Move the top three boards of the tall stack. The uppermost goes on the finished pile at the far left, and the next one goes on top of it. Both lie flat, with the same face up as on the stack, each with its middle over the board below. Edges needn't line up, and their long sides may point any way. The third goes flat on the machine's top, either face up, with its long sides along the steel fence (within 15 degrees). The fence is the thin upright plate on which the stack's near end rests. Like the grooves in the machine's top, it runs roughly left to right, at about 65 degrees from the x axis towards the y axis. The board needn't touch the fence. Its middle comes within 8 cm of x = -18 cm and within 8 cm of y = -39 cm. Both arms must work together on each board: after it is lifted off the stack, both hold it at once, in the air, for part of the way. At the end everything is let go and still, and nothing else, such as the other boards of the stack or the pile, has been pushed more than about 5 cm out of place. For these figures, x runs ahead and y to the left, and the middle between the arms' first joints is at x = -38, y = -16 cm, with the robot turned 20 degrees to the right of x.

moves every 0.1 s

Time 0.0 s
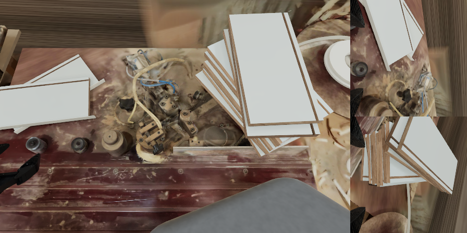C566 R620629294462559571588499547093e617640197 L399662302524557578596500471092e435653194

R500494506501497497500 L513493507505504502494
R500488511503495493500 L527486515509507505495
R499482518505492490500 L545479523514511507488
R499479522506490488500e522484507 L555474528518514509490e516503491
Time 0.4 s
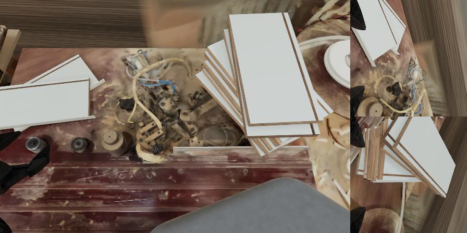C566 R619625298463559571584490553093e620639200 L408657307527550582592511463086e440654195

R498478526506488486500e526479507 L561473528519515510485e510500487
R499479526506488485500 L563476525519516511489
R497481528506488485500 L567477525520517510486
R495482530507488485500 L566479524520517510491e491497497
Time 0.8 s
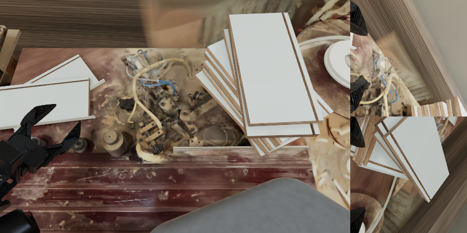C566 R618616309463560571570468564093e630632205 L432645320539531587578538451071e445655192

R494485531507487485500 L566482522521518511489e478494499
R493489531507487486500e518481512 L567486519520519512492
R491493533506488486500e517480511 L567490517520518512491
R490497532505488485500 L565488516521518512494e481498526
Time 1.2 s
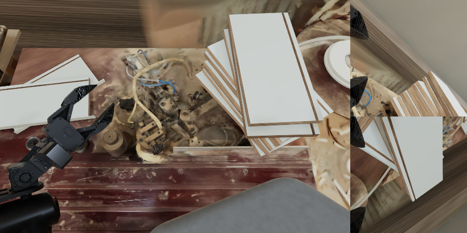C566 R614610323463560571545445570093e637624212 L460636330558511581553570452058e438654197

R487500534506487485500 L564492511521518511494e480497530
R486503535506488485500 L563496508521518512500
R484508536506488485500 L563500506521518512500
R482511537506487485500 L561500504521518512500
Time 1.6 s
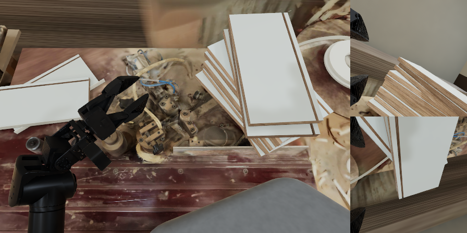C566 R608611335464560571522431569093e641617218 L482633334573502568531588464054e432653208

R482516538506488485500 L563501504521518512500
R481518539506488485500 L565500504521517512500
R480518537505488486500 L568500506520516511500
R483517535504489486500 L571501508519516510500
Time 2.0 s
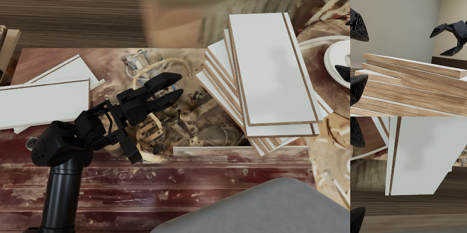C566 R599616351463560571495423563093e646606226 L508634336587500549507599488054e434651228

R486515530504491488500 L565501512513511506500
R488514525503492489500 L558501515507506503500
R491512519502494491500 L545503513502503501500e514491525
R494509516502495493500 L535502511e506491519
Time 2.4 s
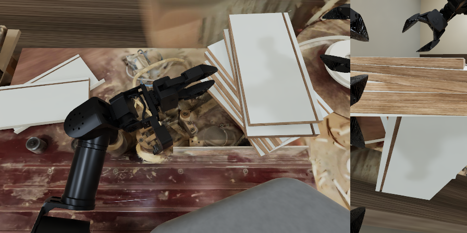C566 R593620362464561571476421556093e648586235 L531635342592499540501600500054e443648244

R498507508501497496500 L518504505
R502506501 L508502500
R501504499
hold
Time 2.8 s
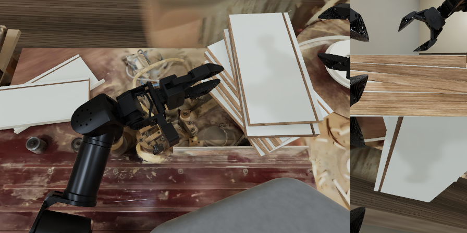C566 R593622364464561571472421554093e648579237 L535636343592500539500600500054e443646246

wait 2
R499509500 L506500502
R498517501 L512501505
R493521500 L518500506
R488520500 L519500507e501493512
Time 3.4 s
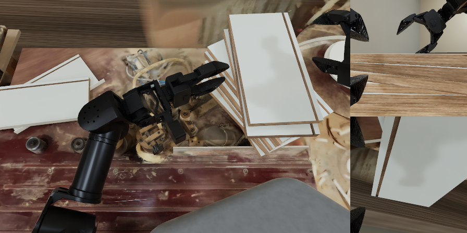C566 R591627364464561571472421554093e647576239 L540636346592500539500600500054e445646248

R480513498 L516499506e497492511
R476506498 L513503503
R472500498 L507502501
R471500498 L503501500
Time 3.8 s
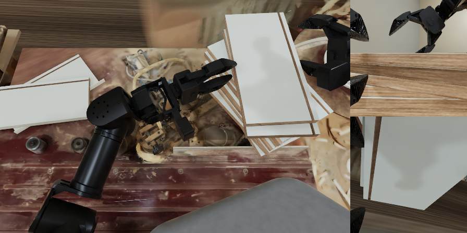C566 R582630364465561571472421555093e645569243 L544636347592500539500600500054e445644251

R470501497 Le490495503
R471500498 Le488494504
R478500498
R484500498
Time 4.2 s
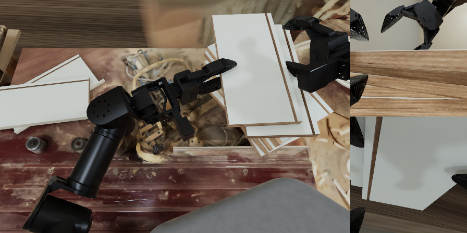C566 R573630363465561571472421555093e642564248 L544636347592500539500600500054e443643252

R497497500 L499499501500500500460
R503493499 L499500501500500500460
R507491500 L499500501500500500460
R510491502 L500500500500500500473e490495503
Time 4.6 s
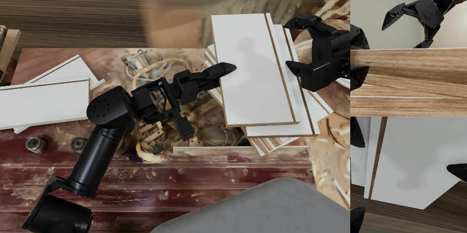C566 R574628363464562570472421555093e643564247 L544636347592501539500600500019e442642252

R506494502 L500498500500500500481e491495503
R503496501 L500499500500500500481
L500499500500500499481
hold
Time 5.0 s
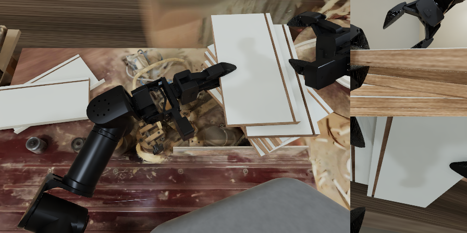C566 R575627363464561570472421555093e643565246 L544636347592501539500600500019e441641253

hold
hold
hold
hold
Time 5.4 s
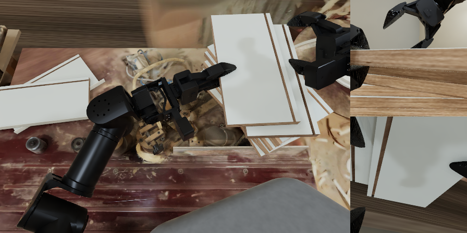C566 R575627363464561570472421554093e644568244 L544636347592500539500600500019e440641253

hold
R503498494504498503500 L500491500
R506497487508495506500 L500483500
R508497479511493509500 L500474500501499500490
R507493477514493511500 L500465501502498499490
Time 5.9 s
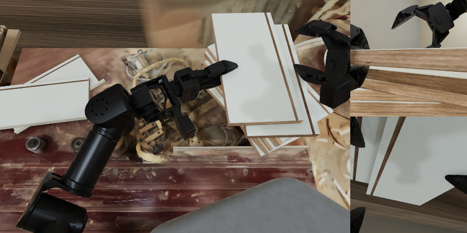C566 R577626357454550573473413542093e648591233 L544632347592503540498600498019e440642252

R508490476516493514492 L500460499502492498490
R515491476516494513493 L502463495501486498490
R516494475515494511490 L506469489501480497490e508523466
R513496473514493511494 L508472486502477497490e516523465
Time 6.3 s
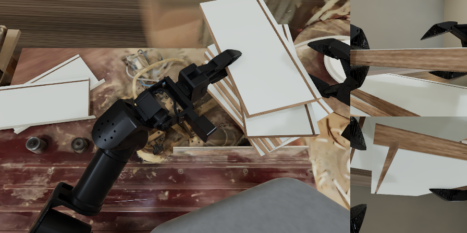C566 R580622347439526575485403521085e642615218 L543622348582503557498600498019e442647245

R510495472514493511493 L511483483502476498490
R509496472513494510495 L515489481501476498490
R500497473510496507494 L515492484501478497490
R492498475507497505500 L515491486501480497490e538505488
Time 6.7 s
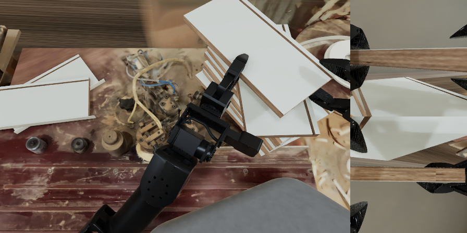C566 R581620334430503571498400502078e637624209 L546620344552502585499600499019e459655231

R484497479503498503477 L512493490501485498490e524499502
R485499484501499501479 L512493492502491500490
R490497491500500500460 L508492495502496500490
R497496497500500500460 L503492498
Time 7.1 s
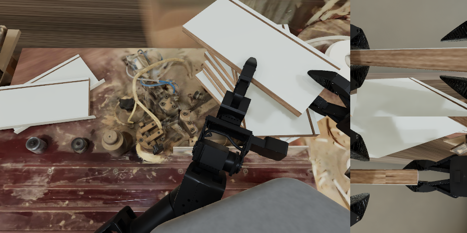C566 R576619329429500570500400500045e634626204 L549620342542502591500600498019e465655232

R500496500500500500460 L499493500e492496514
R501498500500500500463 L499493500e491496514
R501498500500500501476 L500492500503500501490
R500497499501500501482 L500495500
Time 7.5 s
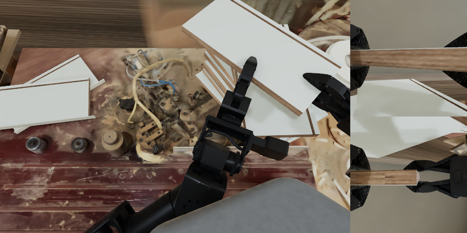C566 R576619329429501570500400501019e634626204 L549619342542501591500600499019e464654234

R500498499501500500482 L500496500
R500498500501500500482 L500497500
R500498500 L500498500
hold
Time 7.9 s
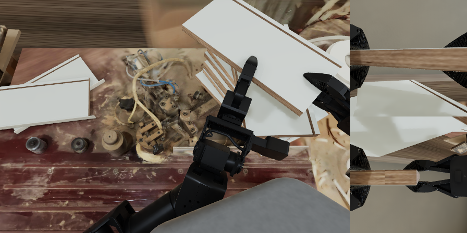C566 R576619329429500571500400500019e634626204 L549619342542501591500600499019e464654234

hold
hold
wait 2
R489498502499499499490 L488498502
R478495504 L477497503499499499490
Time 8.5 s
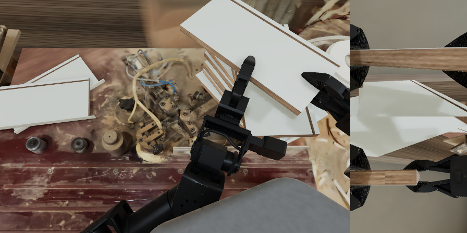C566 R574618329429501570499400500019e634626205 L547618342542501591500600499019e461654235

R462491507498498498490 L461494506498498498490
R452490508497498497490 L451494507497498497490e458495507
R444489508497498497490 L443492507497498497490e451492506
R442487508497497498490 L441490507498498498490
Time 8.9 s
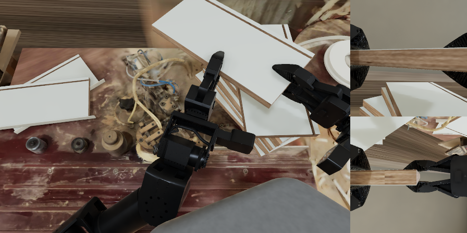C566 R555614332428507569495400505019e635627213 L527616344539503592505600495019e446652235

R440488508498497498490 L439491507498498497490
R439489507498497497490 L438492506498497497490
R439490506498497498490 L437493505498497498490
R439490505499497498490 L438492504499497499490
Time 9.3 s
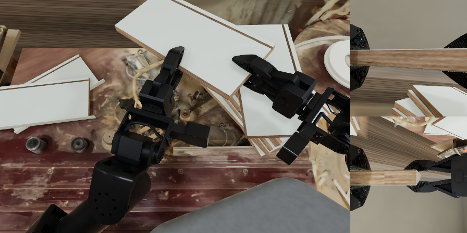C566 R532611335426512566491401508019e632629229 L504614346537505593509599491019e429648229

R438492503499497499490 L437493502500497499490
R437493502499497499490 L436494501500497499490
R437496500500496500490 L436496499
R437496499500496500490 L436496498501497501490
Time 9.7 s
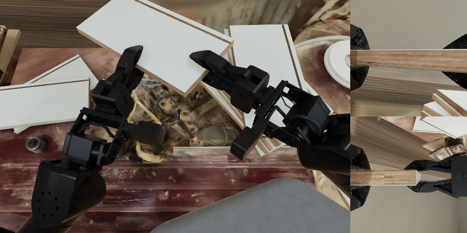C566 R508609335424514564489401508019e618638245 L480613345535505594512599491019e413640218

R438499499499497500540 L436498498500497501490e469477465
R438499499500497501540 L436498498500497501490e474477465
R450500498500498501540 L436500498500492503490
R464503498499499500529 L435503499501486505490
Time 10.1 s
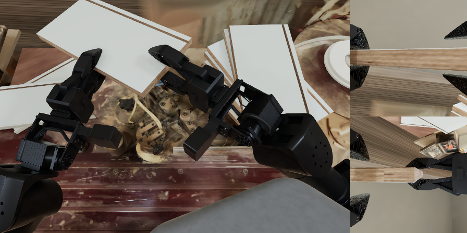C566 R487608334422513562490401507058e602643255 L456614344527506596511599491019e404633205

R487501494499499499516 L440508498500485505490
R504500490499500499508 L443511497499487504490
R523499497498501498505 L441515500499487504490
R534502504496501497500 L441518502499486505490
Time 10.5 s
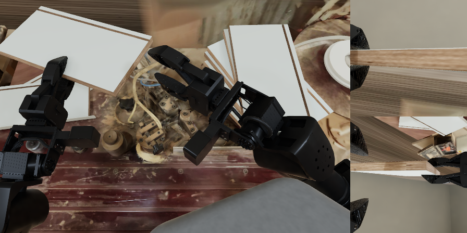C566 R488608332422515561488401509069e602643255 L437618342511508599508599491019e403631198

R550501513495502495506 L443524504498487505490
R558501514495502494505 L445527505498488505490
R565500516495503494508 L446531506498489505490
R565502515494504494506 L447533507497489504490
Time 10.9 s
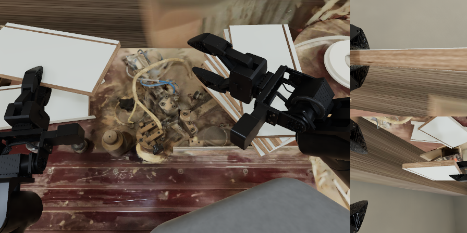C566 R512608338425526561480403517077e619635251 L413632344492512599503599488019e404631196

R566503517494505494507 L451538508496489504490
R566504517494504494505 L455539508497490504490e507510507
R567505518494505493507 L459542508497490504490e510513510
R568506518494506493505 L462546508496490503490
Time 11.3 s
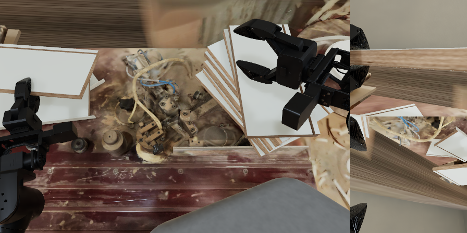C566 R537609345431537562473407525084e631625246 L396649346477517596501599483019e407635198

R566507517494506494506 L467550507496490502490
R566509518493506494505e514484491 L471552506496490502490
R566512519492508494506e510486493 L478555505496490502490
R565513519493509495500 L483556505496490501490
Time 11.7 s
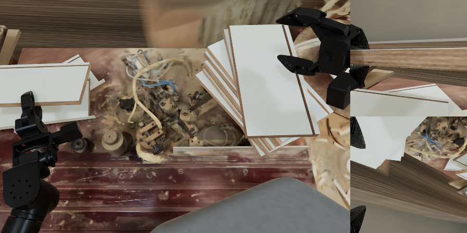C566 R562612352440548564468412535090e637618243 L386671348464522591502597477019e413641205

R561519518493511495500 L489549505497492501490
R560525519492514495500 L490543504497493501490
R551527517492514496500 L492530503498495501490
R544526516493514496500 L492522502499496501490
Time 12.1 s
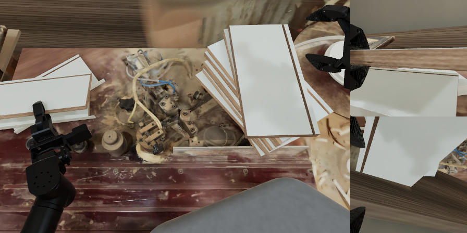C566 R582618360454556569469417547092e639615241 L383687348457525587504596474019e419646211

R533523512495511497500 L494509502
R525519508496508498500 L496501501
R514512504497504499500 L497496501
R505507501 L496495501
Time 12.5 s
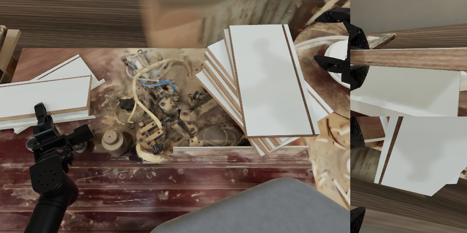C566 R592625364464561571472421554092e640614241 L383690349456525586504596474019e421647213

R501503499 L496495501
R501503499 L496495501
R501503499 L496496501
R500502499 L497497500
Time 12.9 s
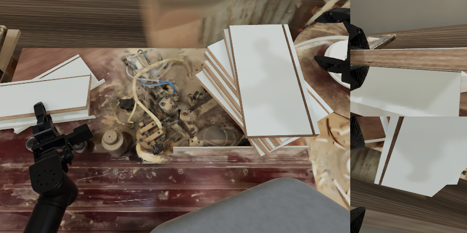C566 R592625364464561570472421554092e640614241 L382690349455525586503596474019e421647213

L498498500
hold
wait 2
L499506500
L500512500
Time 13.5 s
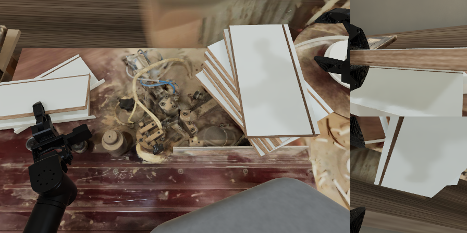C566 R592625364464561570472421555092e640614241 L381690349455524586503597475019e421647213

L501517499499500499514
L503518500
L503513501494500498514
L503512500487500498507
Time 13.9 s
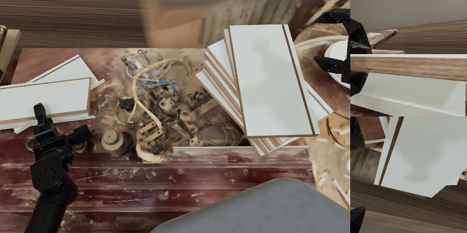C566 R592625364464561570472421555092e640614241 L381694349455529584504595469033e421647215

L503505502486501498518
L503504502486501498516
L503509500485500498520
L504512500484500498512
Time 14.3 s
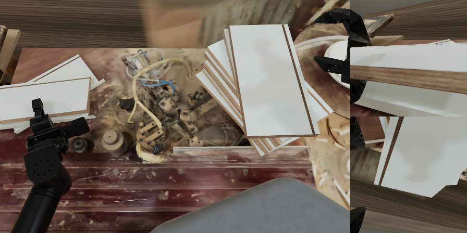C566 R592625364464561570472421555092e640614241 L380695350456546577507587451053e417644218

L504513497485501498515
L504511495486501498510
L504511489489501499506
L505510485492501499500
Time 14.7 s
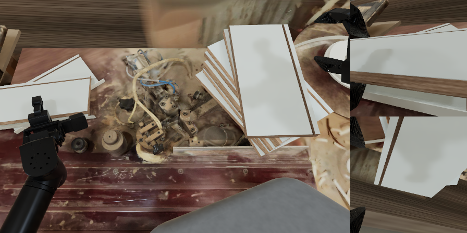C566 R592625364464561570472421555092e640614241 L381696349457558569508579439065e413641221

L505512478494500499500
L505513475495500499500
L505512474495500498500
L504510474495500498500
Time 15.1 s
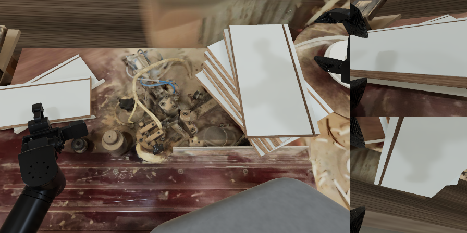C566 R592625364464561570472421555092e640614241 L382696341457560567508577436065e411639215

L503498475496500499500
L505492474496500499500
L504485480497500499500
L504485483497500498500
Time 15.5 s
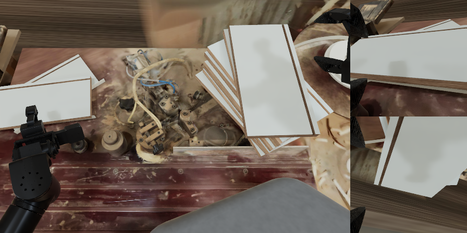C566 R592625364464561570472421555092e640614241 L383688335457561567508576435065e407636210

L503496488497500498500
L503507491497500499500
L503515492496500498500
L504515492496500498500
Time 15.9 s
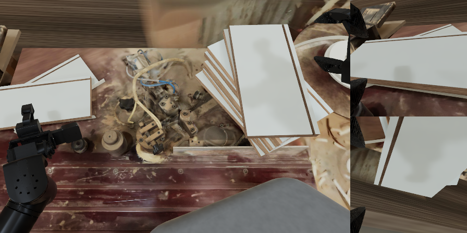C566 R592625364464561570472421555092e640614241 L382685335457561567507576436065e405635209

L503515492496500498500
L503514492497499499500
L503511494
L503507497
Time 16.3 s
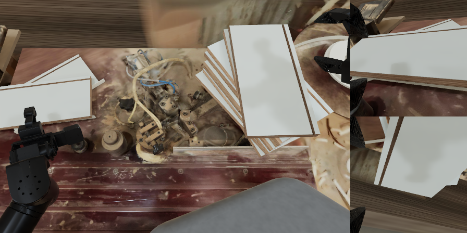C566 R592625364464561570472421555092e640614241 L383687333457562566508575434065e406635208

L500503498
L500502499
hold
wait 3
L511487501502505498500
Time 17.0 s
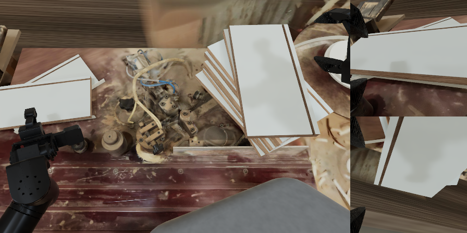C566 R592625364464561570472421555092e640614241 L383688333458563565509574434065e406635208

L521474502503510496500
L531456503506515495500
L537447503508518495500
L544444502509521494494
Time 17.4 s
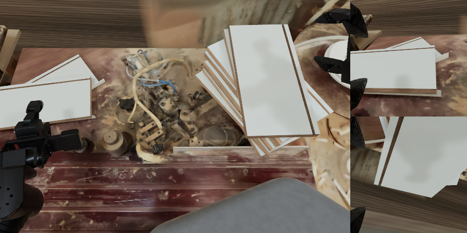C566 R592625364464561570472421555092e640614241 L399672334480560578501579439065e399626200

L546445502509522493494
L549448501509521493493
L551451500510521494500
L555456499510522493500
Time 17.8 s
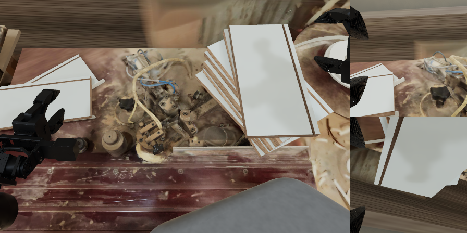C566 R592625364464561570472421555092e640614241 L421653335513549586492587452058e396619194

L557461499509522493500
L559467498509522493500
L562471498509522493500
L566480496508522493500
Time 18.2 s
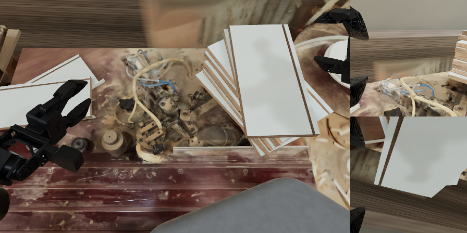C566 R592625364464561570472421555092e640614241 L447640335545534583488594467057e394618198

L569486495508522493500e500505527
L570494494508521493500e506515530
L570497494508520492500
L572500493507520493500
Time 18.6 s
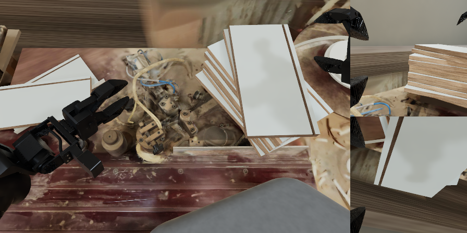C566 R592625364464561570472421555092e640614241 L475638333570520569490598482057e397623210

L572501494507520493500
L572500496507519493500
L572501498507519493500
L572500500507517493500
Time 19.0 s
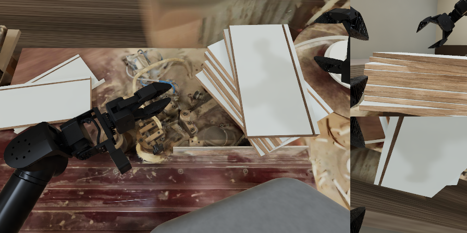C566 R592625364464561570472421555092e640614241 L504639332587507549495600495057e409635227

L571501502506515494500
L564502506503510496500
L556502512502506498500
L543502512e535510522
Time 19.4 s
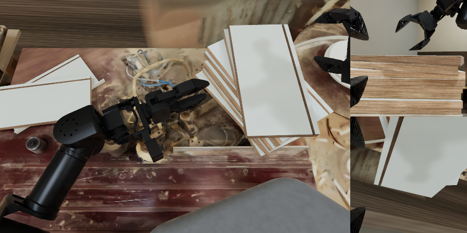C566 R592625364464561570472421555092e640614241 L525640335592501538499600500057e423640241

L533501511e529507515
L516500507
L505498504
hold
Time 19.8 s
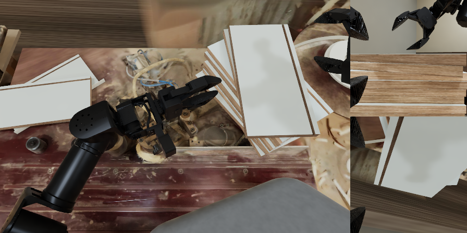C566 R592625364464561570472421555092e640614240 L534641338593500537500600500057e430642245

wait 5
R500502492 L506500502
R499504484500502500500 L512500504
R499513482 L517499505
R498521483 L518499506
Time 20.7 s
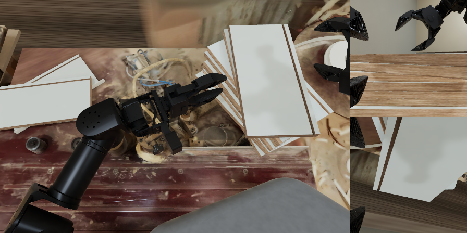C566 R592629358465561571473421555092e640617236 L538641340593500537500600500057e433642247

R493522490 L516499505
R488518496 L513500504
R480510500 L507500502
R475504500 L502500500
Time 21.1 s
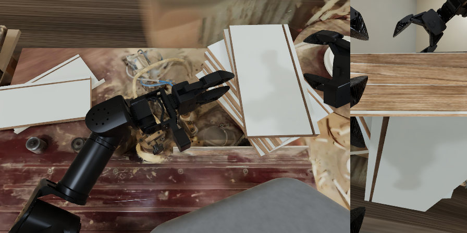C566 R587635357466562571473421556092e638620234 L543641341593500537500600500057e436642249

R470499500 L500500500
R469499499
R469499499
R470498500
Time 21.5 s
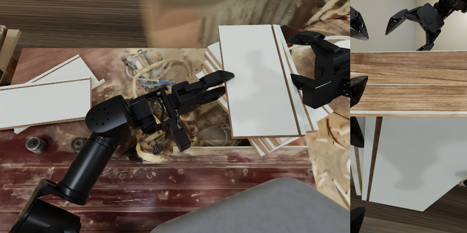C566 R577635356466562571473421556092e636622237 L543641341593500537500600500057e436642249

R477498500
R483498499
R496496500 L500500500500500500460
R503493500 L500500500500500500460
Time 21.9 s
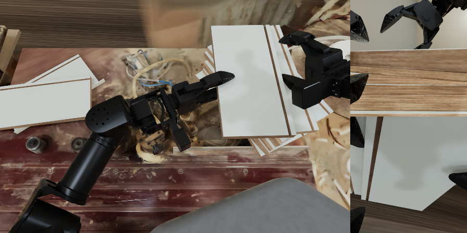C566 R572634356465562571473421555092e635623239 L543641341593500537500600500040e436642249

R508491500 L500500500500500500460
R510492501 L500500500500500500469
R506496501 L500499500500500500480
R503498501 L500499500500500499481
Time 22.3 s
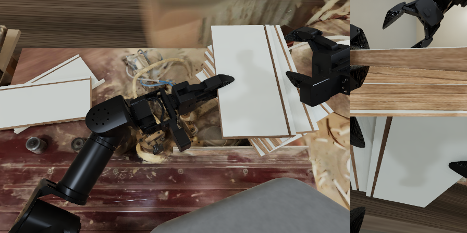C566 R574632356465561571473421555092e636622239 L543641341593500537499600500019e436642249

L500499500500500499481
hold
hold
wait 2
R503498493504498503500 L500491500
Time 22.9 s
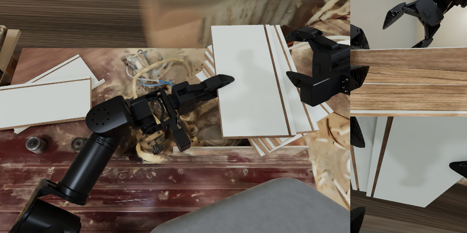C566 R575631356464560571473420554092e636623237 L543641341593500537500600500019e436642249

R505496486508496505500 L500483500
R509498479511494508500 L500473500500499500490
R510498475513492509500 L499465501501498499490
R515500474513493510493 L499459500502491497490
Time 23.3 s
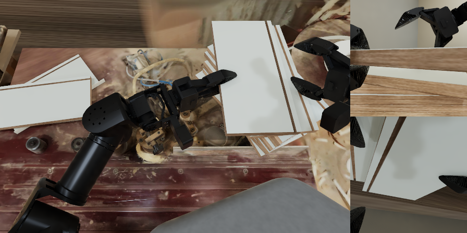C566 R576628348449542575478409536092e635627222 L543634341591503540497600499019e437644247

R514498474514493511493 L500461498502485497490
R513498474514493511491 L503468492501480497490
R512498473514493511494 L507471489501477497490
R510498474513494510493 L508479489501474497490
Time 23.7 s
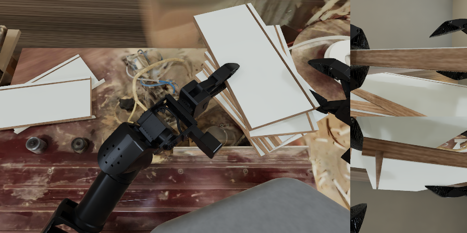C566 R579625336435517574490401514083e630632210 L542626342573503568497600499019e444652234

R507498475512494509495 L511485487502474497490e538518467
R497498477510495508494 L513490487501477497490e537510478
R490499480507496506500 L515491488501480498490
R483499485504498503477 L514491491501486498490
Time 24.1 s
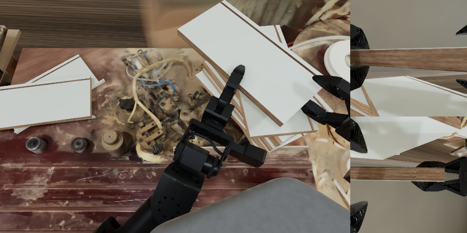C566 R578624327429501570499400501075e625636205 L545625339547502588498600499019e459657225

R482499491501500501478 L511493494501490498490e521499503
R488497495500500501460 L505495498501495499490e502497513
R495496498500500500460 L504491498
R500498500500500500460 L502490499
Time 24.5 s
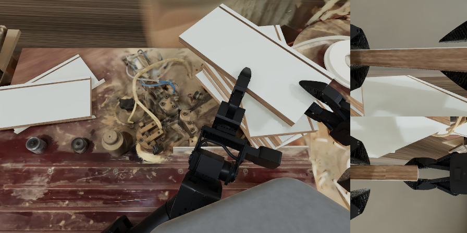C566 R574624326429500570500400500031e623638203 L547625338542502591499600498019e463657226

R499499500500500500463 L499491500e496498507
R499498500501500501475 L499493500e496499506
R499497500501500501482 L499495500
R499497500501500500482 L499496500
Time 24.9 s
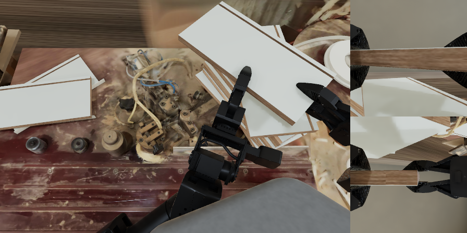C566 R574624326429500570500400500019e623638203 L547624338541501591500600499019e462656228

R499497500500500500482 L499496500
R499497500 L499497500
R500499500
hold
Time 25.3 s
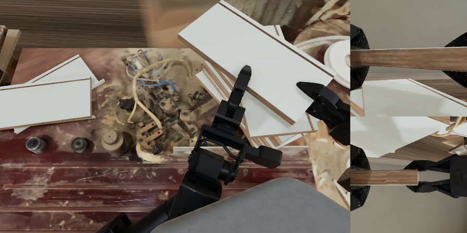C566 R574623326429500570500400500019e623638203 L547623338541501591500600499019e461656228

hold
R490498502 L490498502500500499490
R479495504499499499490 L479497504499499498490
R464492508498498498490 L463494507498498498490
R454490510497498497490 L453493509497498497490e460495508
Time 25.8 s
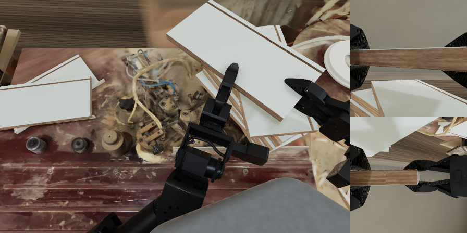C566 R566622327428503570498400502019e622639205 L539622340540501591502600498019e457656227

R446488511497498497490 L445492510497498497490e453492508
R443487511498497497490 L443490510498498497490
R442487511498497497490 L441490509498497497490
R441489510498497498490 L440492508498497498490
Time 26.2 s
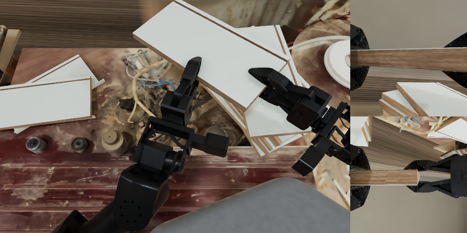C566 R542617332427510567493400507019e619643216 L514620343538504593507599493019e437652227

R440490509499497498490 L439492507499497498490
R440491508499497498490 L439493507499497498490
R440492506499497499490 L439494505
R440493504499497499490 L439494503500498499490
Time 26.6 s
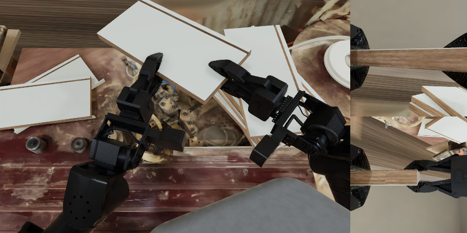C566 R519615334425514565490401509019e610648230 L491619345535505593510599491019e421646220

R440495503500497500490 L438495502500497500490
R439496502500497500490 L438495501500497501490
R439498501500497500540 L438498500500497501490
R439498501500497500540 L438498500500497500490e475477470
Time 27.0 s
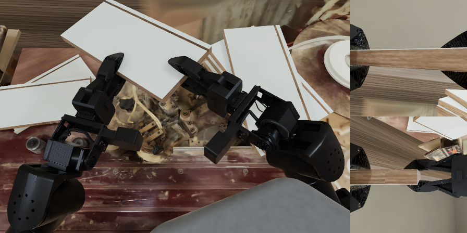C566 R496613335423514563489401508031e596652241 L468618344533505594512599490019e408637209

R452500499499497500540 L438501499500492502490e485485471
R463501498499498500529e486498517 L433503499501486504490
R487501495499500500516e505496508 L436507498500485504490
R502499489500499499508 L439510497499485504490
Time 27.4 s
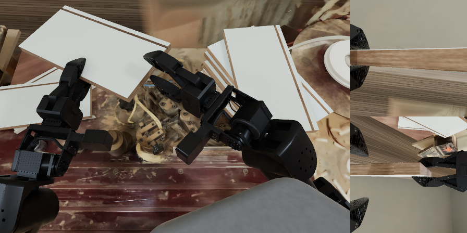C566 R485613333422514561489401509068e591651246 L444621342517507598509599491019e405633199

R522499495499500498505 L438514500499485505490
R533501502497501497500 L439518501499486505490
R549502507496502495506 L440524502498487504490
R557501507495502494505 L440526504498487504490
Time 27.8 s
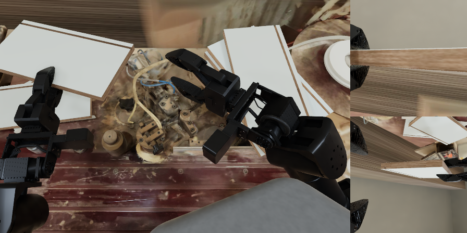C566 R500613334423520561485402513073e601648244 L421630342498510599505599490019e405632194

R564501510495503493508 L442530505497487505490
R564500510495504493506 L444532506496487505490
R566502511495504493507 L449537506496488504490
R565502510494504494505 L452539507497488504490
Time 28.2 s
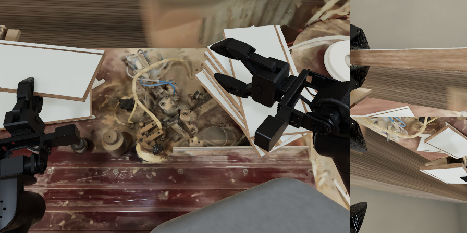C566 R525613337428531562477405521081e616641242 L400644344480515597501599485019e406633196

R567505513494505494507 L457546507496488503490e513516512
R566505512494505494505 L462550506496488502490
R566508513493506493507 L471554505496488501490
R566509513493507493505 L476556505496488501490
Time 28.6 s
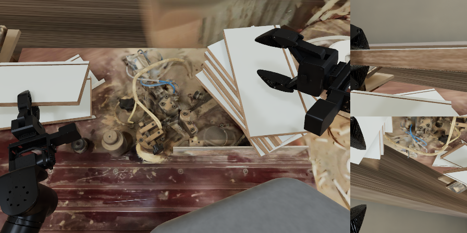C566 R550614343435543563470410530087e627633239 L387665345464520591501598479019e412640202

R564511514493508494505 L485551505496491501490
R564514515493509494500 L488545504496492500490
R561520516493512495500 L490532503498493500490
R559525518493515495500 L492524503499494501490
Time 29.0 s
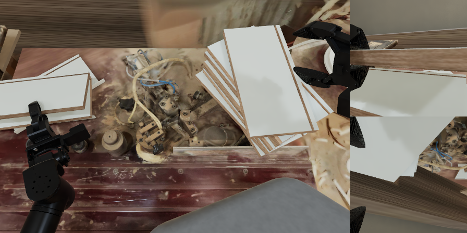C566 R574620350448553567468415542091e632628237 L383683346455525586504596474019e419646208

R550528516493515496500 L495510502
R542525514493514496500 L496501501
R532521511494511497500 L496496501
R524517509496508498500 L495496501
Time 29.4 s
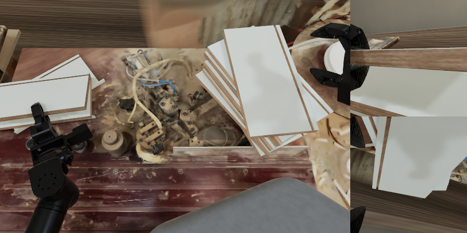C566 R590628356464560571472420553091e633627236 L383685346453525585504596474019e421647210

R513511504498504499500 L496496501
R504506501e503496499 L497497500
R501503500e503496499 L497497500
R501503499 L497498500
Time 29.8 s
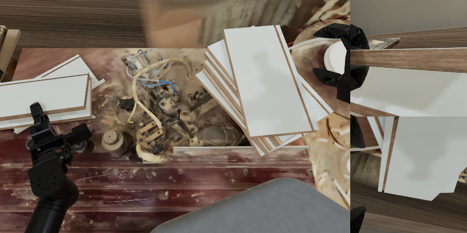C566 R592629357466561572473421555091e634626235 L382685346453525585504596474019e421647210

R500503499 L498498500
R500503500
R500502500
hold
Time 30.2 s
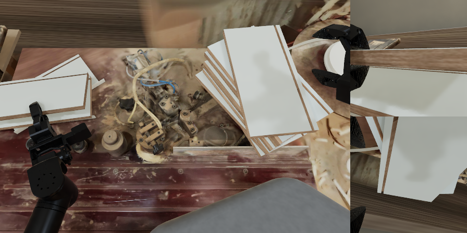C566 R592630357465561571473421555091e634626235 L382684346453525585504597474019e421647210

hold
hold
L500506500
L500512500
L501517500499500499514
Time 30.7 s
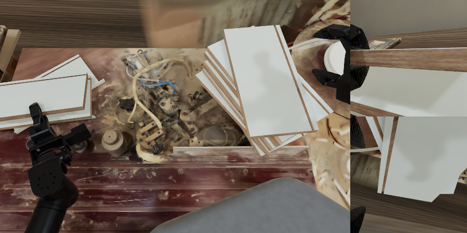C566 R592630357466561571473421555091e634626235 L381686346452524585504597475019e421647211

L503518500
L503513501494501499514
L503512500487501498507
L502505502486501498518
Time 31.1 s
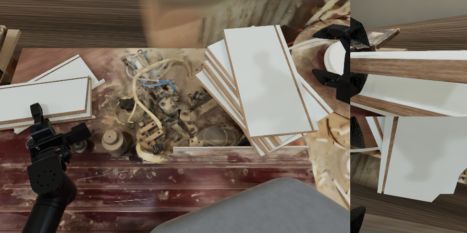C566 R592630357466561571473421555091e634626235 L381690346453532582505594467034e420647212

L502503503486501498516
L503509500485500498520
L503511500484500498512
L504513497485501498515
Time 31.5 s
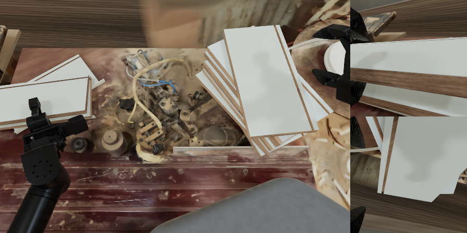C566 R592630357466561571473421555091e634626235 L380691347454550573508584447057e415643217

L503511495487501498510
L504512489489500498507
L505510485492500499500
L506510480494501499500
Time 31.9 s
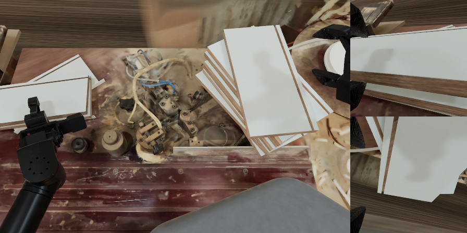C566 R592630357466561571473421555091e634626235 L381691344455559567509578438066e412640218

L506512476495501499500
L504512474495500498500
L504510474495500498500
L503498475496500499500
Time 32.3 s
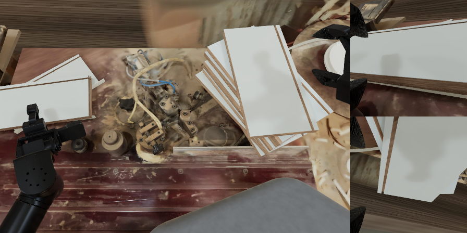C566 R592630357466561571473421555091e634626235 L382690337456561566509576436066e409638212

L505492474496500499500
L504485480
L504485484497500498500
L503496489497500498500
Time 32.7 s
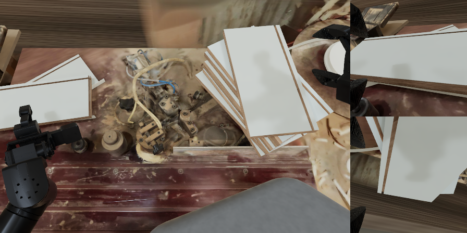C566 R592630357466561571473421555091e634626235 L383681332456561566509576436066e405634207

L503507493
L503514492497500499500
L503514492497500499500
L503515492496499498500
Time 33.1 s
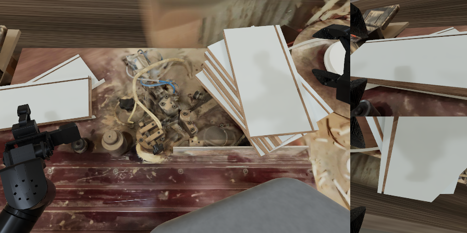C566 R592630357466561571473421555091e634626235 L383680331456561566509576436066e404633207

L503514493496499498500
L503510496
L502505498
L501504498
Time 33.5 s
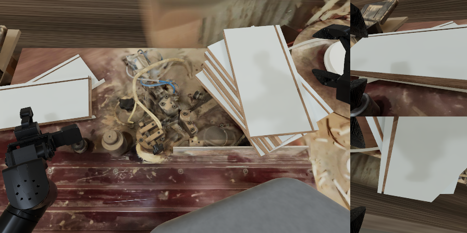C566 R592630357466561571473421555091e634626235 L384683330456563564510574434066e405634207

L500502499
hold
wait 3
L511488501502505498500
L521476502504511497500
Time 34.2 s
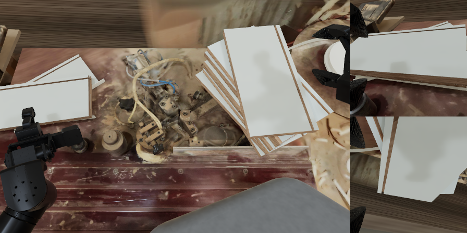C566 R592630357466561571473421555091e634626235 L386683330459564565510574434066e404633206

L531459503507516496500
L538452502508519494500
L546449502509522493493
L547449501509522494493
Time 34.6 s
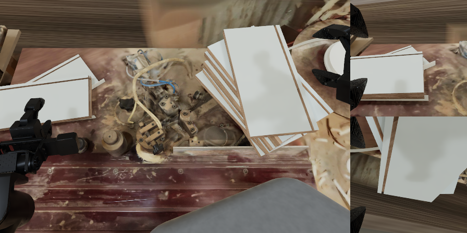C566 R592630357466561571473421555091e634626235 L405664332488558581499581442063e398623196

L550453501510522494492
L552456501510522493500
L555463500509523493500
L557466500510523493500
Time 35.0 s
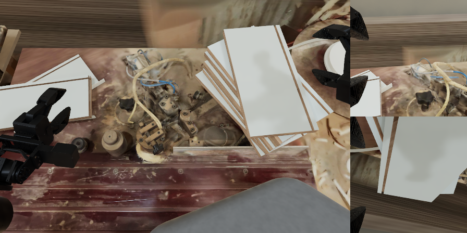C566 R592630357466561571473421555091e634626235 L429648333522545586490589456057e396619192

L560474500509523493500
L562478500509522493500
L566487498509522493500e496500526
L568493497508522493500
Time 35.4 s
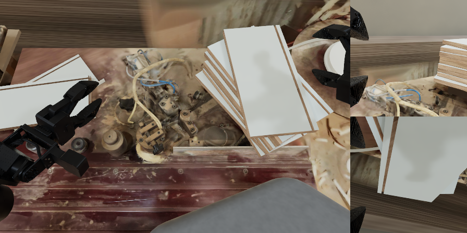C566 R592630357466561571473421555091e634626235 L455639334553529580489595472057e395619200

L569500497507522493500
L569503497507521493500
L570507497507521493500
L571506498507520493500
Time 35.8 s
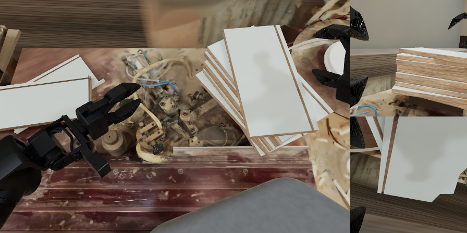C566 R592630357466561571473421555091e634626235 L483641333577516562491599486057e400627215

L570504500507519493500
L570504500507518493500
L569504503506516494500
L569505504506515494500
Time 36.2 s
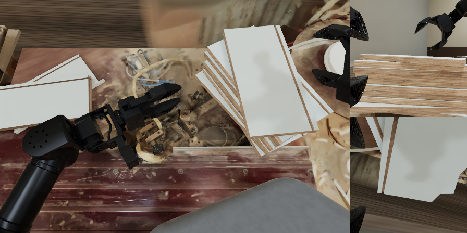C566 R592630357466561571473421555091e634626235 L510643334590504543497600497057e414637233

L562504508504510496500
L554505512501505498500
L541503512
L531502510
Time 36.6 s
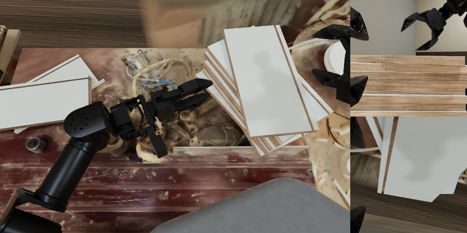C566 R592630357466561571473421555091e634626235 L529645338593500536500600500057e427641245

L516501506
L506500501
hold
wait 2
R498507509500496500500 L505501502
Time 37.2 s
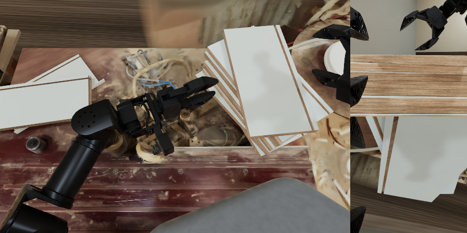C566 R592631357465561571472421555091e634626236 L533645340593500537500600500057e431641247

R496514518500492500500 L511500504
R493522514499494500500 L517499505
R488526505 L519499506
R480518499 L517500505
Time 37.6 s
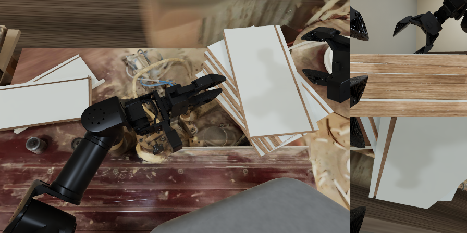C566 R589637362461562568469421553091e634625239 L538645342593500537500600500057e434641249

R477508497 L514500504
R476499497 L507500503
R476499497 L502499501
R474499497
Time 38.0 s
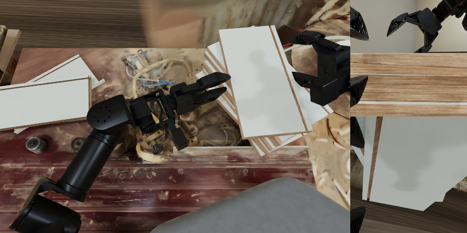C566 R580640360461562568469422554091e631629240 L541645343593500536500600500057e437641251

R474499497
R474499497
R474499497
R479499498
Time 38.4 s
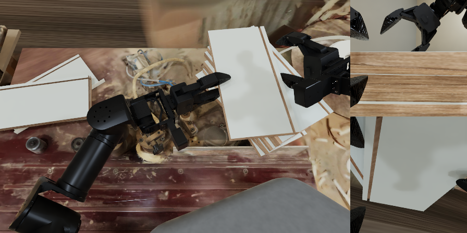C566 R572640359461562568469422554091e628631241 L541645343593500536500600500057e437641251

R484499498
R495496499 L500500500500500500460
R502493500 L500500500500500500460
R507491501 L500500500500500500460
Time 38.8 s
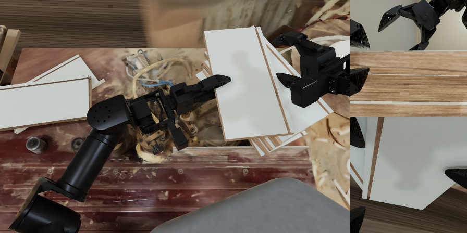C566 R570638359460562568469421554091e628631242 L541646343593500536500600500024e437641251

R510491501 L500500500500500500469
R506495500 L500499500500500500481
R502498500 L500499500500500500481
L500499500500500500481
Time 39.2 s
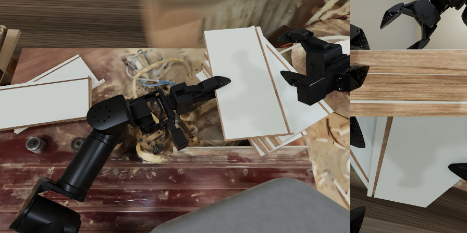C566 R572636359460562568469421553091e629630241 L541646343593501536500600500019e436641251

hold
R503498493505498503500 L500491500
R506496486509496506500 L500483500
R512498479511495509500 L500474500
R513497476513494510500 L500466501501498498490
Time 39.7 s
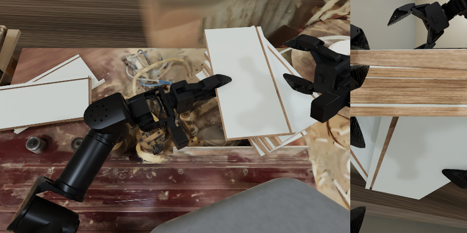C566 R574633354449547572474412539091e630632231 L541642343593504537497600498019e436642250

R516499473513495511493 L501460500502492497490
R515498472514495511493 L501461497502487497490
R514498472514494511491 L504468491502483497490
R513498473514494511494 L506472490502479497490
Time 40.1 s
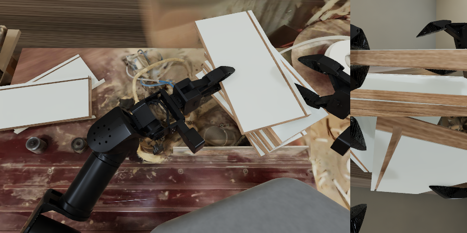C566 R578631342436522573486402517084e627636217 L541632343583503556497600499019e438648240

R508497473513495511493 L508479489501477497490
R502497472513495511495 L509484487501477496490
R490498477509496508494 L511490487501479497490e532514471
R482500483504499505500 L512491488501481497490e531509482
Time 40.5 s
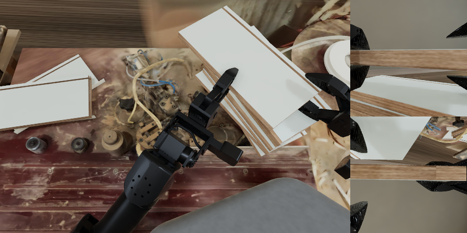C566 R577630332429502571499400502077e622640210 L542630341558503581498600499019e450656226

R476497487503499502478 L512490490501487498490
R478498491501500501479 L512491491501492498490
R488497496500500500460 L506491496502496498490e504499506
R494496497500499500460 L502493499e492497514
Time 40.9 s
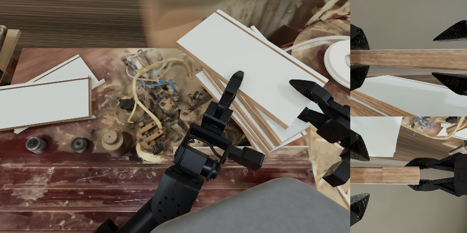C566 R570629329429500570500400500045e617643207 L545630339549503587500600497019e457657224

R500497500500500500460 L502491500
R500499500500500500464 L502489500
R499497500501500500476 L502493499
R499496500501500500482 L502495499
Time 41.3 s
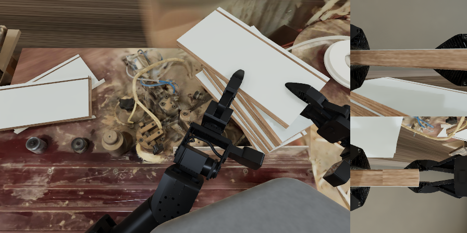C566 R570629329429501570500400501019e618643207 L545629339549501587500600499019e455656226

R499496500501500500482 L501495499
R499497500501500500482 L501496499
R499498499 L502497499
L502498499
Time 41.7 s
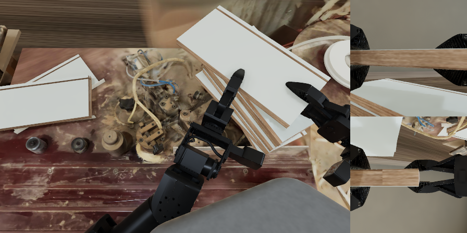C566 R570628329429500571500400500019e618643207 L545628339549500587500600500019e455656226

L501499499
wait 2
R491498497499499500490 L493499496499500499490
R483497493498499499490 L485498492
R472495488497499498490 L474498487497499498490
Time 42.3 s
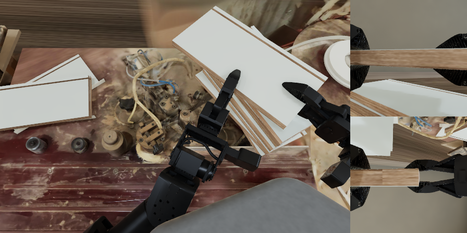C566 R566627327429502570498400501019e616643205 L540627338549501587501600499019e451656224

R465494485496499497490 L466498484496499497490e467497488
R459493482496498496490 L461497481496499496490e461495484
R457493481497498497490 L459496479497499497490
R456494480497498497490 L458497478497499497490
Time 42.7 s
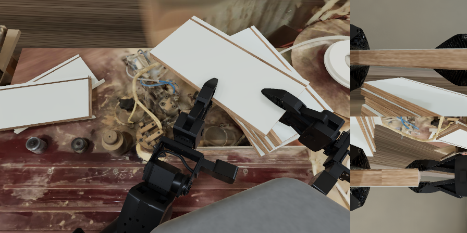C566 R551624320428509569493400506019e612645200 L525626330547502588507600494019e438654217

R456495479497498497490 L458498477497499497490
R458496478498498498490 L460498477
R460498479498498499490 L462499477498499499490
R466500481 L467500480498499499540
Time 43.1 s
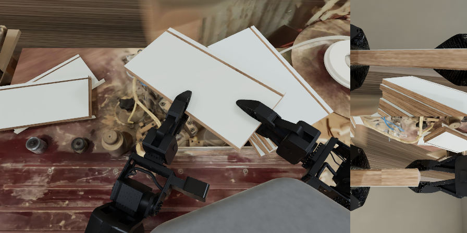C566 R535622312427513567490401508019e606647196 L510625321545503589510599491021e424649206

R471500484499498500490e496499492 L473500483499500499540
R490500486499497500490e510492491 L485504486499498500540
R507497486500496501490 L494511487499496502536e504500478
R517496487501497501490 L480518488497498501523
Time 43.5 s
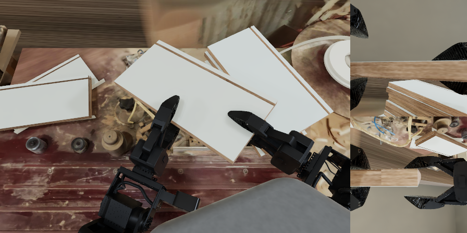C566 R532623307425515564488401510019e608645193 L505623316543501590511599494063e420646199

R519497489501498501490 L461523490496500500514
R518497489501497501490 L438521497498499504505
R518496488501497501490 L430521500497500505500
R518498483501495501490 L427514507497501507500
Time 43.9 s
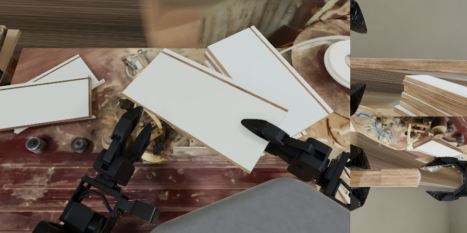C566 R540624301421516560487401509019e614639188 L483629312544503590513599491077e398621191

R519499479500493501490 L429508513498501509500e473432481
R524502470500490501490 L428506522497502510500e494464471
R529505465500489500490 L415506530496501510500e500480473
R531510463499487500490 L408504538497500511500e498483490
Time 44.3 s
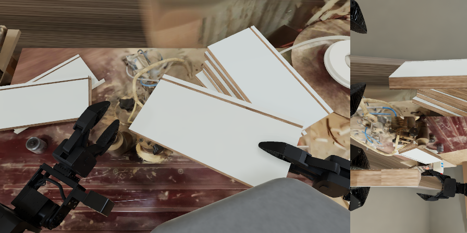C566 R549627287413517546484402507019e621631185 L461631318549510586503599486077e392605187

R532514465499487500490 L410501542498499511500
R529519467499487501490 L429501536497500509500
R528523470499488501490 L444501531497501507500
R524531475499489501490 L456501524498500506500
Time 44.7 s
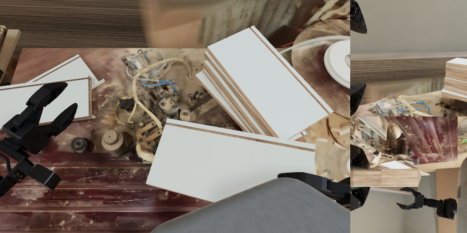C566 R559636274406520529480402505019e627626187 L439631328550517585494598483077e389600191

R521536479500490502490 L464502520498499505500
R515541486500491503490 L480502511498499503500
R515546486500491502490 L489501506
R513559487499491501490e509497513 L495501502
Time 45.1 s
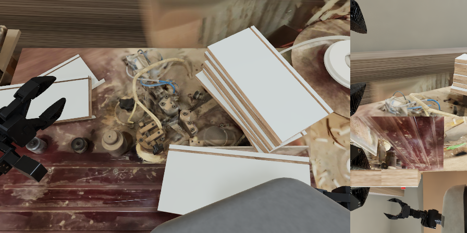C566 R565655268404521517479402503019e631625193 L430631332549520585490598482077e388598195

R511566490499492502490e507501516 L495501502
R507567496500493503490 L496501502
R504568498500493502490e514496528 L496502502
R499558497500494503490e514496530 L497502501
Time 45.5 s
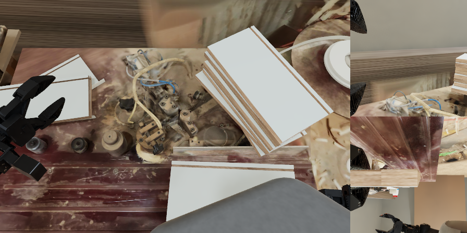C566 R569681267403522509478402500019e634625201 L430631332549521585489598482077e388598195

R498544495498496502490 L498501501
R497527499499498503490 L498501500
R499518504500499503490
R498506504500500503490
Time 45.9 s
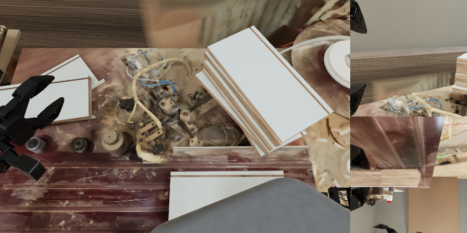C566 R569694266402521505479402501019e634626207 L429631333548521585489598482077e388598195

R498498503
R498494503
R498494503
R498494503
R498494503
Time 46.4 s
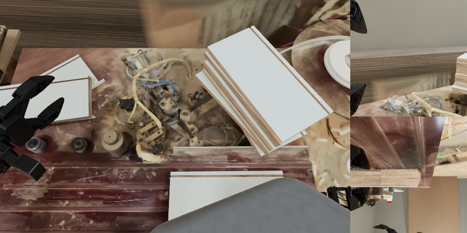C566 R568694266402521505479402501019e634627208 L429632333548521585489598481077e388598195

R499495502
R499496502
R499498501
hold
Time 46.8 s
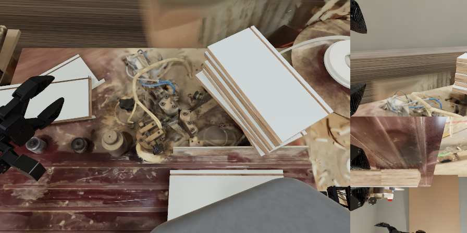C566 R568693267402520506480402501019e634627208 L429632333548521585489598481077e388598195

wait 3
R500506501
R500513502
R501519502500500499514
R501519501
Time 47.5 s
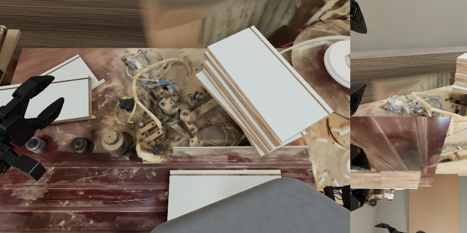C566 R568697268402518506482402500024e633629209 L429632333548521585489598481077e388598195

R500514501499501493519
R500512499498500485512
R499506499499500482527
R500507499499500482522
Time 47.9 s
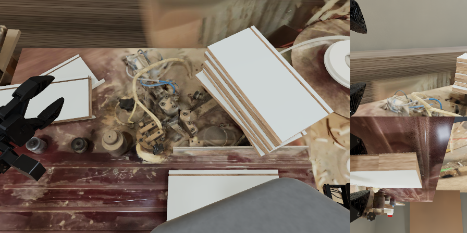C566 R566699268406533506468405502044e632629207 L429632333548521585489598481077e388598195

R501513498499500482528e501495491
R503519499499500481518e502495495
R506520497498499481523
R508518497498499483516
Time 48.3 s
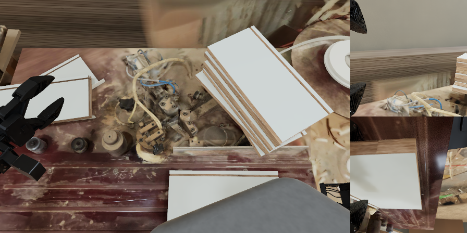C566 R566705268417556506444417503077e632628204 L429632333548521585489598481077e388598195

R513514499499500488511
R517510499500500491500e514483502
R523510497499500493500e519476504
R527510492498499494500
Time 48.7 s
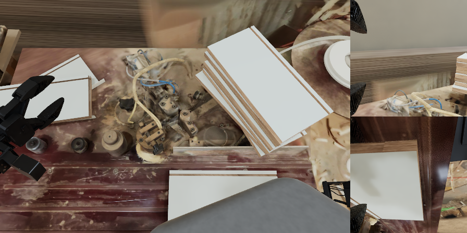C566 R570706268422562506438422502084e636624204 L429632333548521585489598481077e388598195

R528510492498500495500
R529509496499500494500
R529509497499500495500
R529508497499500495500e511483504
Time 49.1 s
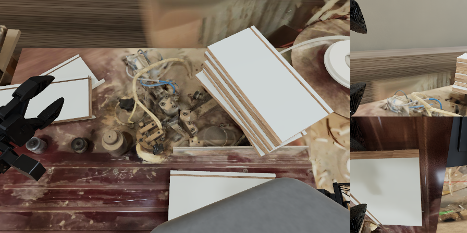C566 R578707268423564506436423503084e638620205 L429632333548521585489598481077e388598195

R530500496499500495500e512479502
R532494493499500496500
R527485494499500496500
R522480494499500495500
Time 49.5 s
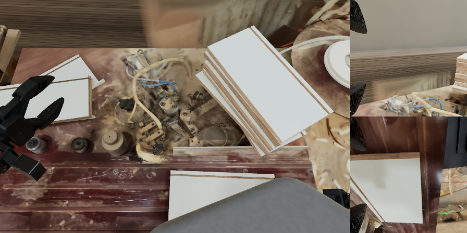C566 R586700267424564506436423503084e642612205 L429632333548521585489598481077e388598195

R516480497499500496500
R515484497499500496500e508479499
R512489497499500496500e508479500
R512494496499499496500
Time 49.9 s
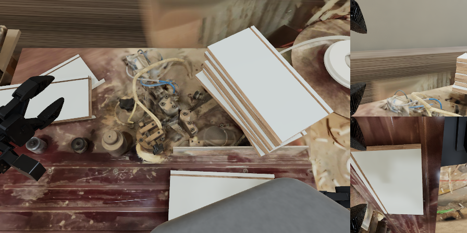C566 R588690267424564506436424503084e644606203 L429632333548521585489598481077e388598195

R510501496499499496500
R509505497499500496500
R508507497499500496500
R508508497499500497500
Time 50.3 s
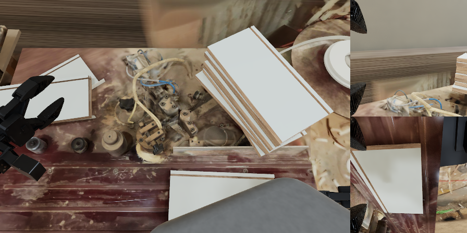C566 R589689267424565506435424503084e645605203 L429632333548521585489598481077e388598195

R507508497499500497500
R508508497499500496500
R505505498
R503503499
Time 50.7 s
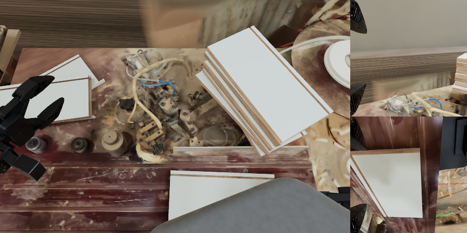C566 R590691267426567506433426503084e645605203 L429632333548521585489598481077e388598195

R502502499
R501501499
hold
hold
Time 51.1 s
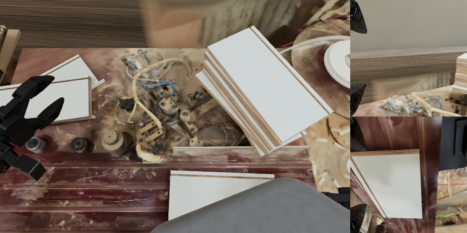C566 R591691267426567505433426503084e644605203 L429632333548521585489598481077e388598195

hold
hold
hold
hold
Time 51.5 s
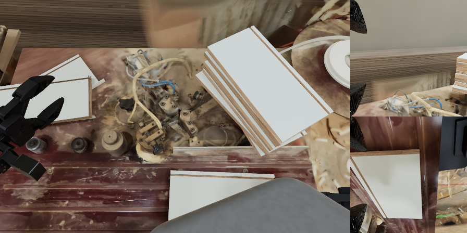C566 R591691267426567506433426503084e644605203 L429632333548521585489598481077e388598195

hold
hold
hold
hold
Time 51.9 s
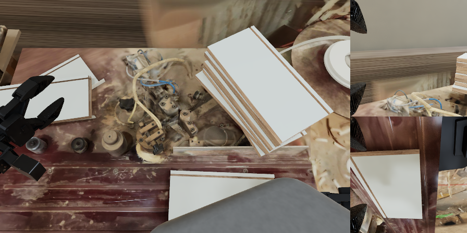C566 R591691267426567506433426503084e644605203 L429632333548521585489598481077e388598195

hold
hold
hold
hold
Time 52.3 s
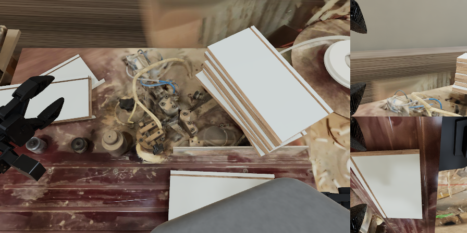C566 R591691267426567506433426503084e644605203 L429632333548521585489598481077e388598195

done
